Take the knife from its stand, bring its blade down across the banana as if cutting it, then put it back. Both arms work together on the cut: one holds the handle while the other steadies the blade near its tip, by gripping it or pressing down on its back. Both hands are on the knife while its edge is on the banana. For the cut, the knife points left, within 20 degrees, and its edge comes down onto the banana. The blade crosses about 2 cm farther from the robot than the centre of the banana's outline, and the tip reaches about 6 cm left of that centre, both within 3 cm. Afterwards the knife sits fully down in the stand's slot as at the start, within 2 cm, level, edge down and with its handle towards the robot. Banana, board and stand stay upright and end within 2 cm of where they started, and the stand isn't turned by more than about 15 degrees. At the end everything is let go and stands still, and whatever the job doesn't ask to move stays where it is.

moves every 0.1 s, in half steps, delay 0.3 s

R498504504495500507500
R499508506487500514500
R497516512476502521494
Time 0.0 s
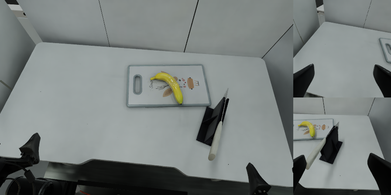C561 R577615268505550587600499495100 L418615288494549587599494511100

R498520516469504526494
R494522519465506526493
R492524521463508526495
R489526523460512521492
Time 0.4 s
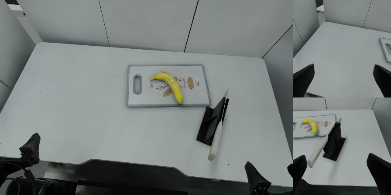C561 R576617269500556583600507496096 L418615288494549587599494511100

R487526524460514519494
R479528527459516511491
R469530530459518509494
R457534531462524500490
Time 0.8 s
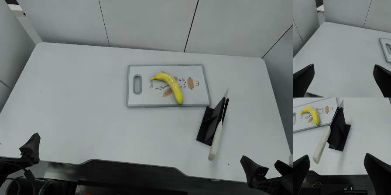C561 R574621273493574567597519488085 L418615288494549587599494511100

R456534535467530490492
R473520527481524490500
R472516521488518487492
R470514518494514487493
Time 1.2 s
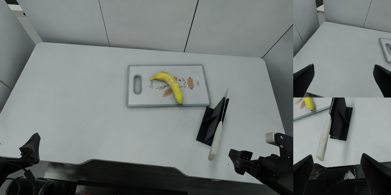C561 R567626277494587550596520478074 L418615288494549587599494511100

R468516516494514487500
R474514515496514486500
R485508510499510490500
R487506510501508492495
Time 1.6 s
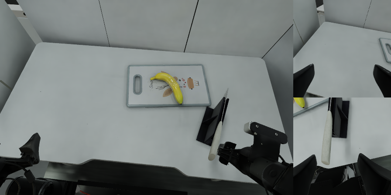C561 R561630280503590543594512468065 L418615288494549587599494511100

R489504507501506492495
R487504508501504492500
R489504507503504492500
R489504507503504492500
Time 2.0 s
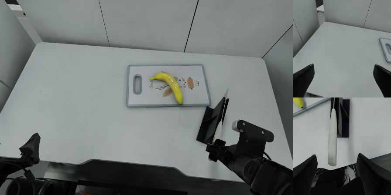C561 R557632281508591541593508463061 L418615288494549587599494511100

R489504507503506490500
R493502505503504492500
R498500504501504494500
R504500504501502494500
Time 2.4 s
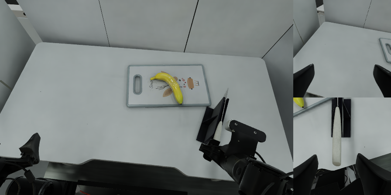C561 R554633282511590542592507462061 L418615288494549587599494511100

R506498503
R506498503
R504498504
R504500504
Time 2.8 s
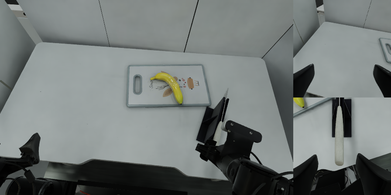C561 R553633282512590542592506461061 L418615288494549587599494511100

hold
hold
hold
hold
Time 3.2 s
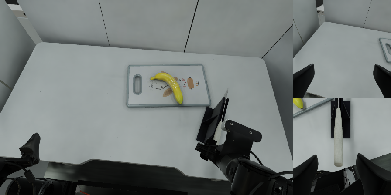C561 R554633282514589542592504461061 L418615288494549587599494511100

R503518512500502498494
R507536521499502494494
R504534520
R504536520500500498491
R504536518500500500491
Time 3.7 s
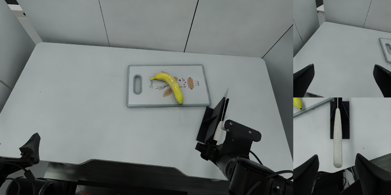C561 R554634283516589542592502460057 L418615288494549587599494511100

R506536517
R506532515500500500500
R503524510
R503520508500500500494
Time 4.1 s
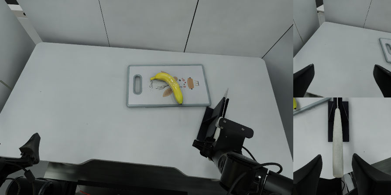C561 R555640286519589541592499460047 L418615288494549587599494511100

R503520508500502500494
R505520507
R505520507
R505522507
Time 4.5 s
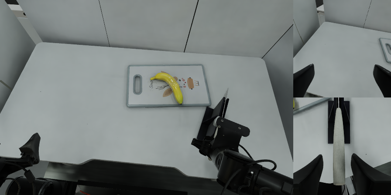C561 R555643288520589542592498460041 L418615288494549587599494511100

R503518506
R502512504500500502493
R502508502500500502493
R504506500
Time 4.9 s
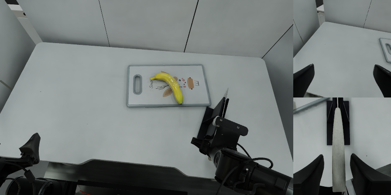C561 R556646290520589542591498459041 L418615288494549587599494511100

R502506498
R502506498
R502504500
R500502500500500502493
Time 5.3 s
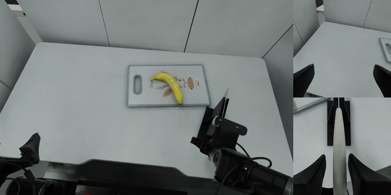C561 R556646290520588542591498460035 L418615288494549587599494511100

R500500500500500500493
hold
hold
hold
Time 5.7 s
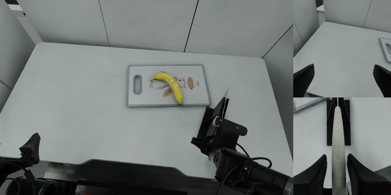C561 R556647290520589542591499459030 L418615288494549587599494511100

hold
R500500500500500500472
R500500500500500500472
R500500500500500500483
R500500500500500500484
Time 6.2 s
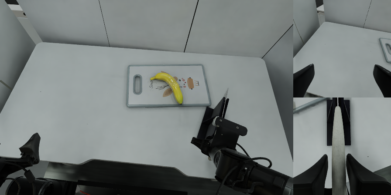C561 R556647290520589542591499459023 L418615288494549587599494511100

R500500500500500500484
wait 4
R500476500500500502490 L506492503496506502500
R502452498503500506490 L515482508493512507500
R504424498503500508490 L528470517487522512500
R504410500503500510490 L537460524484530516500
R504406500503498510490 L546456529482534516500
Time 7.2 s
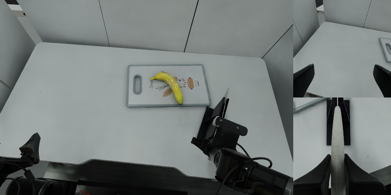C561 R556645290519589542591499459017 L418615288494550586599495510100

R506406501503496508490 L548456533480536518500
R508426515502482504490 L551460538480538516494
R510444531504468502490 L551462542482538516494
R509470543504458498490 L554464548484538514495
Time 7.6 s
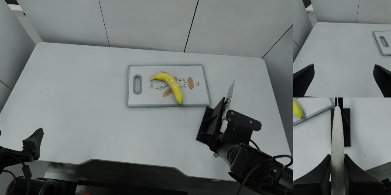C561 R556632290515589544591505460017 L424608292502557582600504495100

R504482552504452498490 L556466550484538514500
R499488557506448499490 L559472554484540514500
R497490559506446499490 L561474557484540514500
R495492561508448497490 L564478561485542512500
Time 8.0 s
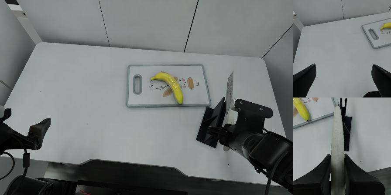C561 R560626294509589545597502476017 L432601300513567574595513472094

R495492561508448497490 L566482563487540510500
R493488547508464501490 L547490543491530505500
R495488547508464501490 L549494543493530505494
R496488551508464501490 L554494550491532505494
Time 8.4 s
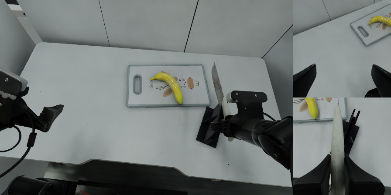C561 R561627301500589545600500500017 L440597309521573565587516454094

R495486547510468501490 L545496543493526505500
R496486549510466501490 L550500547493528505500
R498488553510466501490 L556506552493530505500
R500488548510468501490 L551502544494528503500
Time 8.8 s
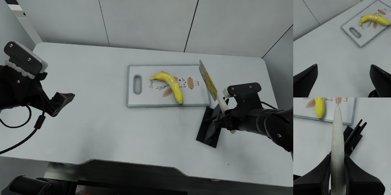C561 R562628306492590543598499520017 L448596317528577557577517439088

R500488550512468501490 L556508548494530503495
R500490554512466501490 L560514551492532501495
R502490552512470501490 L558510548494530501500
R502492552512470501490 L560518547494530501500
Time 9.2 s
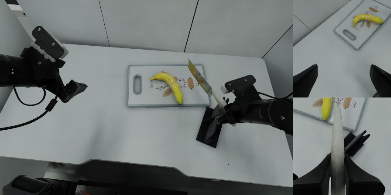C561 R563629312485590541592498540017 L456598326534581548566516427086

R502494554510470501490 L562522549494530501500
R504494552510470501490 L562524547494530501500
R504496552510468501490 L564528547496530498494
R504500550508468501490 L566532547496530498494
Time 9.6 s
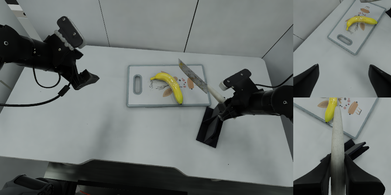C561 R564631318479590539584497554017 L464601334539583541555515418084

R504500548508468501490 L566532545496530498500
R504502548506468501490 L566536545498530498500
R504504550506468501490 L567540542498530496500
R504506548506470501490 L565540539498528496500
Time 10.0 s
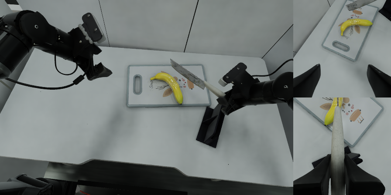C561 R565633325473589536573495568017 L473606343544584532541513410078

R504508550506468501490 L565544537498526496494
R506510550506468501490 L567546537497526494494
R506512550506470503490 L564546535497526494500
R506514550506470503490 L564550531499526494495
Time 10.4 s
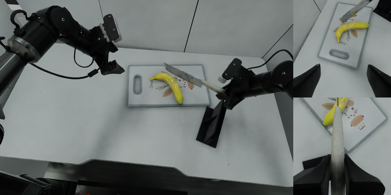C561 R567636331468590530560494580017 L482613350549584523526511404077

R506516552506468503490 L566554527499524494500
R506516550506468503490 L563552523499524494500
R506516550506468503490 L565554523499522494500
R506518550506468503490 L565556523501522492500
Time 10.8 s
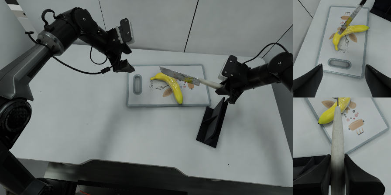C561 R569641339463590525545493589017 L491622356552584515513509401070

R504516548504468504490 L563556521501520492500
R503512542504472504490 L562558517501520492492
R502508536504476504490 L564560515501518494492
R504504532504480504490 L562558511501518494495
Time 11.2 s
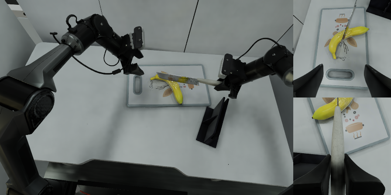C561 R571647346460590519528492596017 L500633360556583507501508400069

R502498520504488504490 L561556507501516494493
R501492512504494504490 L555550504501512494494
R499488506 L551542502501510494500
R499486506 L544534501501508494500
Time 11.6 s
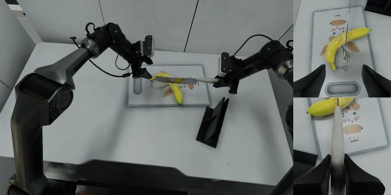C561 R571651352457589514515492599017 L508644362558582501491507401060

R499484506 L534524500501506494500
R499484506 L530518499499504494495
R496488504 L528512499500502496495
R496490502 L526510499
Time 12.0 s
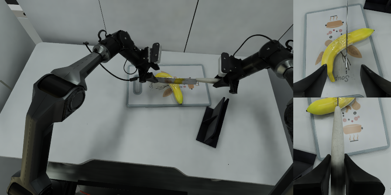C561 R572651352457589513514492599017 L515652362559581497485507401056

R496492502 L526508497502502496500
R498494502 L524508497
R500496502 L524510497
R500496500 L524508499
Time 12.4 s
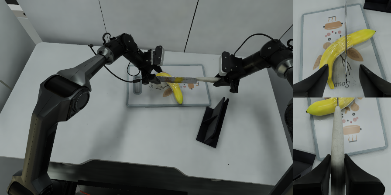C561 R571651353456589514513491599017 L517655362559580496484507402051

L520504500
L516500498
L512498499
L510496499
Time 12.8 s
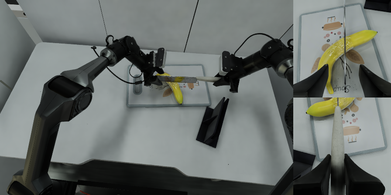C561 R571650353456588514514491599017 L519657362559580496483508402051

L510496499
L510496499
L510498499
L506498499
hold
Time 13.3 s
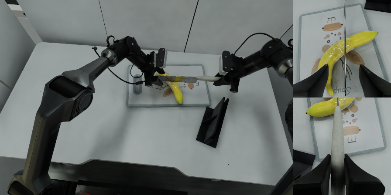C561 R571650353456588514514491599017 L520657362560580496483508402051

hold
hold
hold
R504502504 L504500504
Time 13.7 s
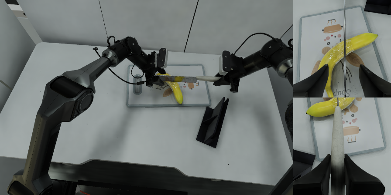C561 R571650353456588514514491599017 L521657362561579496484508402051

R509502509 L509500507
R511502511 L509500509
R514502513 L509502505496502502491
R514506513 L506504503496502502491
R509508509 L502506498495502505479
R507508505 L497506492495502505483
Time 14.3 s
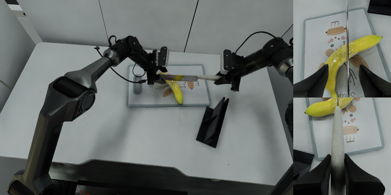C561 R572649354456588515514490599017 L523656365562578499484511402047

R504508502 L495506491495502505491
R502508502 L495506491
R502508502 L495504493
R502508502 L495504493
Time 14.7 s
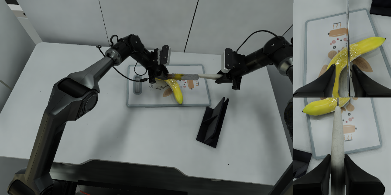C561 R573649355455588515514490599017 L524656365562578498483510402027

R502506502 L495504495496500502474
R502504500 L498504496498500502474
L498502498500500500487
hold
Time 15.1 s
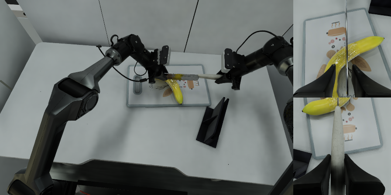C561 R573650355455588515514490599017 L524657365561579496483509402020

hold
hold
R502504500 L498506500
R502510500 L498512500
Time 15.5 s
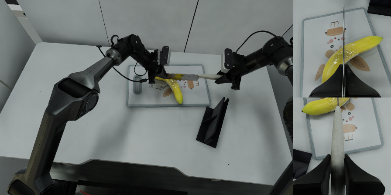C561 R573650355455588514515492599017 L524657364561579496483508402002

R502514502 L498514500
R500516502 L498518502
R502518504 L498518502
R500518502 L498520504
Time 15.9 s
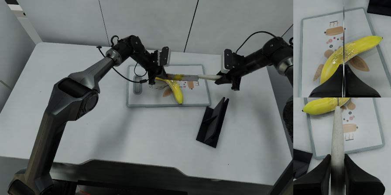C561 R573651355455588514514492599017 L524658364561579495483507402002

R500522502 L498522504
R500524502 L498524504
R500522502 L498522502
R500522502 L498524502
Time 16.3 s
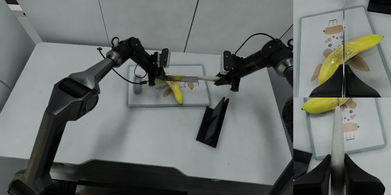C561 R573652355455588513514492599017 L524660363561579495483507402002

R502522502 L498524502
R500524500 L498526502
R500500500 L500500500
R500500500
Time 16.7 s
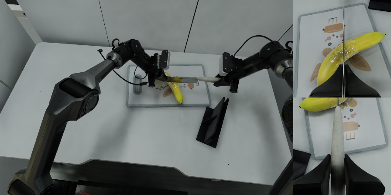C561 R573654355455588514514492599017 L524661364561579496483508402002

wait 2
R500504502 L500504502
R500506502 L500506502
R500506502 L500506502
R500506502 L500506502
R500506502 L500506502
R500506500 L500506500
R500506498 L500506500
R500504498 L500506500
R500504498 L500506500
R500504498 L500504500
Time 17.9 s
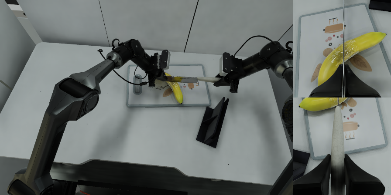C561 R574654355455588514514491599017 L524661364561579496483509402002

R500504498 L500504500
R500504498 L500504500
L500504500
L500504500
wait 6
R500494498 L500494500
R500486498 L500486498
R500476500 L500476498
R500466500 L500466498
R500462502 L500464498500498500540
R500458502 L500460500500498500540
R500458504 L500458502502500498538
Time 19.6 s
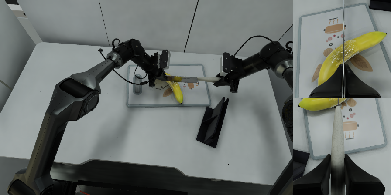C561 R574654355455588514514491599017 L524661364561579496483509402002

R497458506500508504490 L502454502504500496518
R493448495500518504490 L482440504504498498508
R490440483500528504490 L461424509506494497500
R487434473501536506490 L446406506506490497506
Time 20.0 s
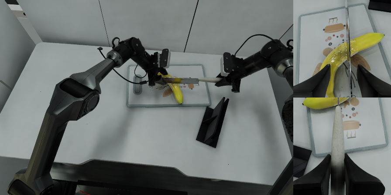C561 R574653354456589512510492599017 L524660364560580495483507402047

R487434473503540506490 L438398507506486497500
R487436475503542506490 L438396505506486499500
R486444485503534506490 L454416501504488500500
R484444486503534506490 L457418493504486500500
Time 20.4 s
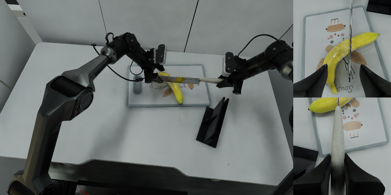C561 R574649350458589515518493598017 L518653364560580497485507401055

R484442482503536506490 L454416485502484502500
R483440478503540508490 L446406484502480502500
R488446485503534506490 L457418491504484500500
R488450485503534506490 L456418485504482500505
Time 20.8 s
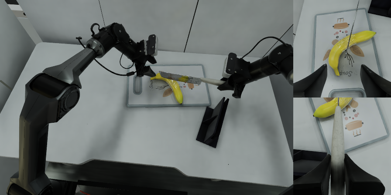C561 R572644344460590519531493595017 L510643364559581502492508401056

R488450481503536506490 L451418478502480502505
R487448475503540506490 L444412472502476502500
R490452485503534506490 L455424479504482502500
R492454485505534507490 L455426475504480500500
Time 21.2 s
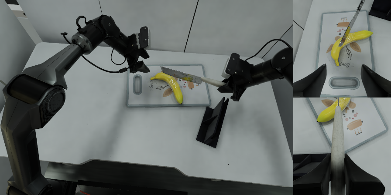C561 R570640339463590525545494589017 L502632362557582508503508400060

R492456483505536507490 L448426470504476500500
R489454477503540508490 L441418463504472500500
R490458487503534508490 L454428471504478500500
R490458487505536507490 L454430469506478499505
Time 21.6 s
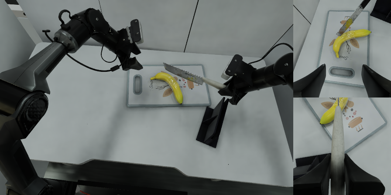C561 R569637334466590528555495583017 L496624359554583514511509401060

R492458483505538507490 L449432462504474500505
R491458479505542507490 L440428453504470500500
R492460487505534507490 L451438463506476497500
R492462487505534507490 L451442459506474497500
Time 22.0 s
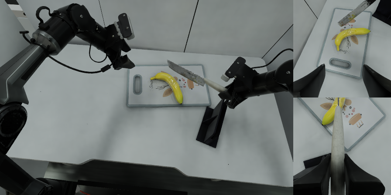C561 R568634329469590532566496575017 L489615354551584521523510403063

R492462485505538507490 L446442454506472497500
R491462479505542507490 L438436449508468497500
R495464489505534507490 L455446463507476495500
R494466487507536509490 L453450461507474495500
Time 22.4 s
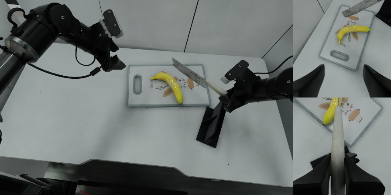C561 R567632325474590535575496566017 L481608348547584528536511407065

R492464483507538509490 L448452454507470495500
R490464479507542509490 L441450446509466493500
R489464473505548511490 L441450446511466493505
R490464467505554511490 L444454450511468493505
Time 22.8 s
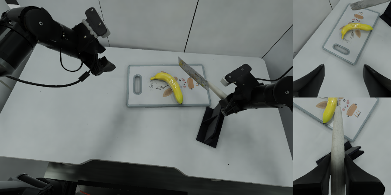C561 R566631320479590538584497555017 L474602342543583535548512413065

R490466463505558511490 L460464468509478493500
R489468461507560511490 L478472484509486495500
R489470459508560513490 L491480493507494495500
R491472457506562513490 L493482495508496497500
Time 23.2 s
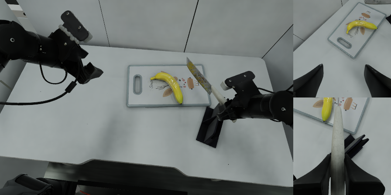C561 R563629312487591540594499534017 L465596333537581545563513424069

R491472457506562513490 L495480495508496497500
R491474455506562513490 L496480496507496495500
R493474455506560513490 L498484498505498495500
R493474455506562513490 L500490500
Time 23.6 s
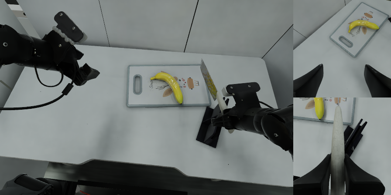C561 R561628305496590543599499511017 L464596332537581545565513425069

R493478457506560513490 L500494500
R496482462506554513490
R499482470505546511490
R500490480505534509490
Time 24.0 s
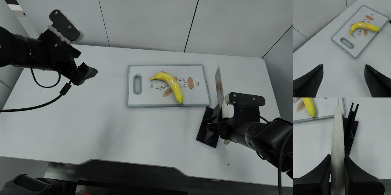C561 R559627296507590542598501481017 L463594332537580548566514426069

R501496490505526507490
R500500496507520507490
R500500498507518507490
R500502500505518507490
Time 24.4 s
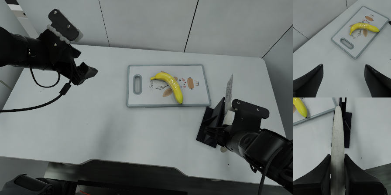C561 R558628291512591541594503466017 L463594332537579548566514426069

R498502502505516507490
R496498504507514507490
R495494507507512507490
R495488507507512507490
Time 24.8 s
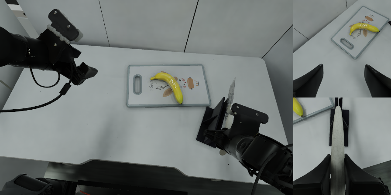C561 R559630290514591540593502463017 L463594332538579548566514426069

R495486509507512507490
R495486509507512507490
R495486509507512507490
R497488506507508505490
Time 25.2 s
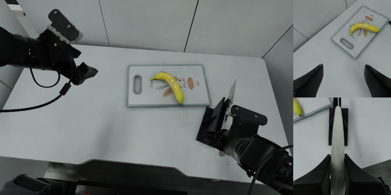C561 R559631290514591539593502463017 L463594332538579548566514426069

R496490504504506504490
R498492504
R498494502
hold
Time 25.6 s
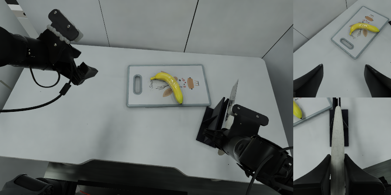C561 R558630290514590541591504459017 L463594332538579548566514426069

hold
hold
hold
R502500496500494500490
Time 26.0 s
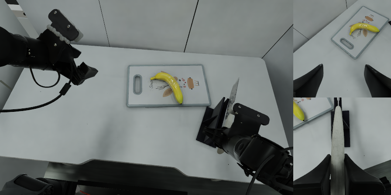C561 R558629291514590542591506458017 L463594332538579548566514426069

R501500494500490500490
R501500494500492500490
R503502494498494500490
R503504494
R503506492
R501506492
R501504494
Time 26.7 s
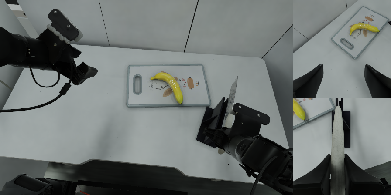C561 R558629291513590543592505461017 L463594332538579548566514426069

hold
hold
hold
hold
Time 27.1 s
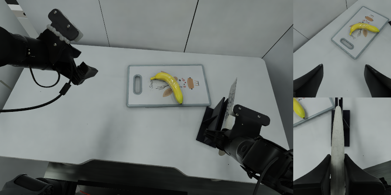C561 R558629290512590542592505462017 L463594332538579548566514426069

hold
R501500506
R501502510
R499504508
R497506506
R496510504
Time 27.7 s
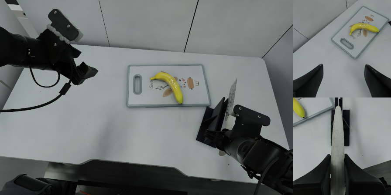C561 R558629290512590542592505462017 L463594332538579548566514426069

R496514502
R496516502500500498490
R496520502
R496514504
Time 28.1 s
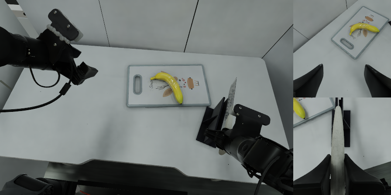C561 R558630290512590542592506462017 L463594332538579548566514426069

R496514504500500496490
R496516504
R496516504
R497516506
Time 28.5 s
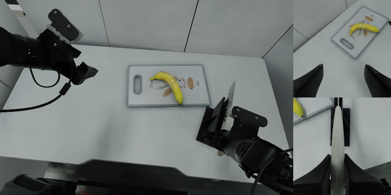C561 R558632290512590541592505462017 L463594332538579548566514426069

R497518506
R496516504502500496490
R496516504
R496518504500500496490
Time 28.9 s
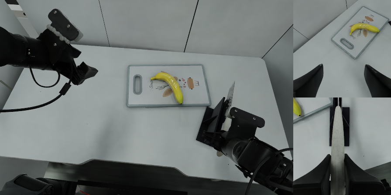C561 R558634290513590541592504461017 L463594332538579548566514426069

R496516504
R496518504
R496518504500498496490
R498516504
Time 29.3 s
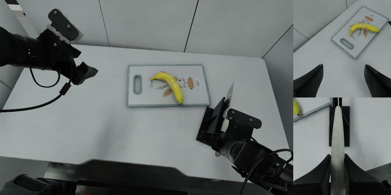C561 R558637290514590540592503461017 L463594332538579548566514426069

R498516504
R496518502502500496490
R496518502
R498518502
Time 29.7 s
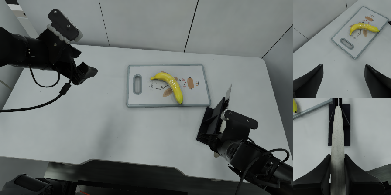C561 R558639290514590540592502462017 L463594332538579548566514426069

R498518504500500496490
R498516504
R496518502
R496518502
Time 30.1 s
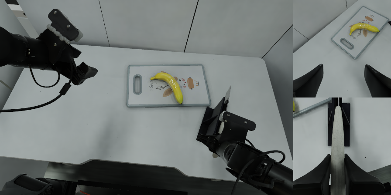C561 R558642291515590540592502461017 L463594332538579548566514426069

R498518502500500496490
R498518502
R498518502
R498518502
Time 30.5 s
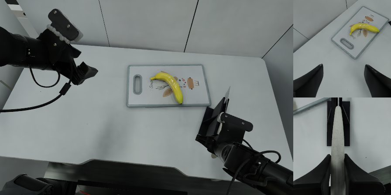C561 R558644291516590540592501461017 L463594332538579548566514426069

R500520500
R500522500
R500522498
R500500500500500500490
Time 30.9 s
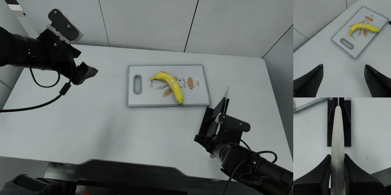C561 R558646291516590540592500461017 L463594332538579548566514426069

R500500500
hold
R498504498
R498504498498500500534
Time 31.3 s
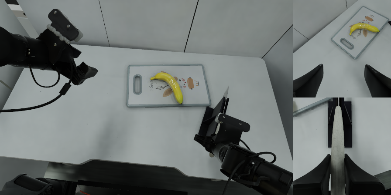C561 R557646292516589542592501461017 L463594332538579548566514426069

R498504498498500500534
R498504498498500500526
R500504498498500498506
hold
hold
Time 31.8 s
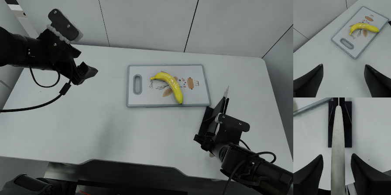C561 R557646292516589542592502462046 L463594332538579548566514426069

hold
R497478488500500500506
R492456481500500500506
R488422467502500500512
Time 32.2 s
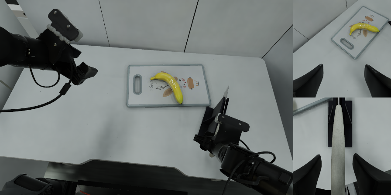C561 R557647292516590541592501462049 L463594332538579548566514426069

R487400455500500500510
R489402455501496510511
R491416459502492520506
R497450474502492516500
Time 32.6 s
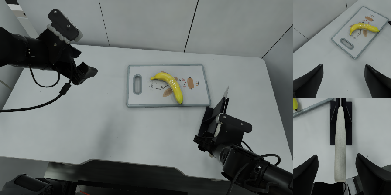C561 R555639289515590542592502462061 L463594332538579548566514426069

R500474486501496508500
R501490494
R502494496
R502494498
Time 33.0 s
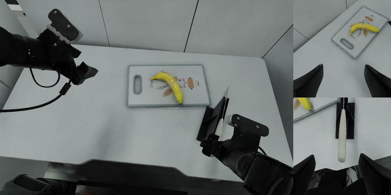C561 R553628284507590543593510465069 L463594332538579548566514426069

R502494498
R502494498
R500496500
hold
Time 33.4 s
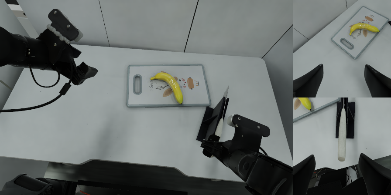C561 R553627283506590543593510465069 L463594332538579548566514426069

hold
hold
hold
hold
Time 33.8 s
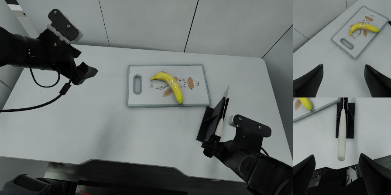C561 R554627283506590543593510465069 L463594332538579548566514426069

hold
hold
hold
hold
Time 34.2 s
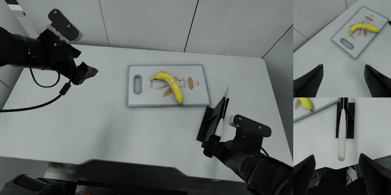C561 R554627283506590543593510465069 L463594332538579548566514426069

hold
hold
hold
hold
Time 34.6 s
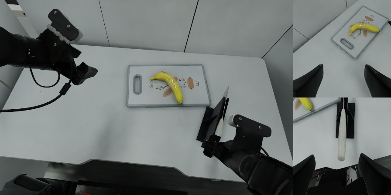C561 R554627283506590543593510465069 L463594332538579548566514426069

done
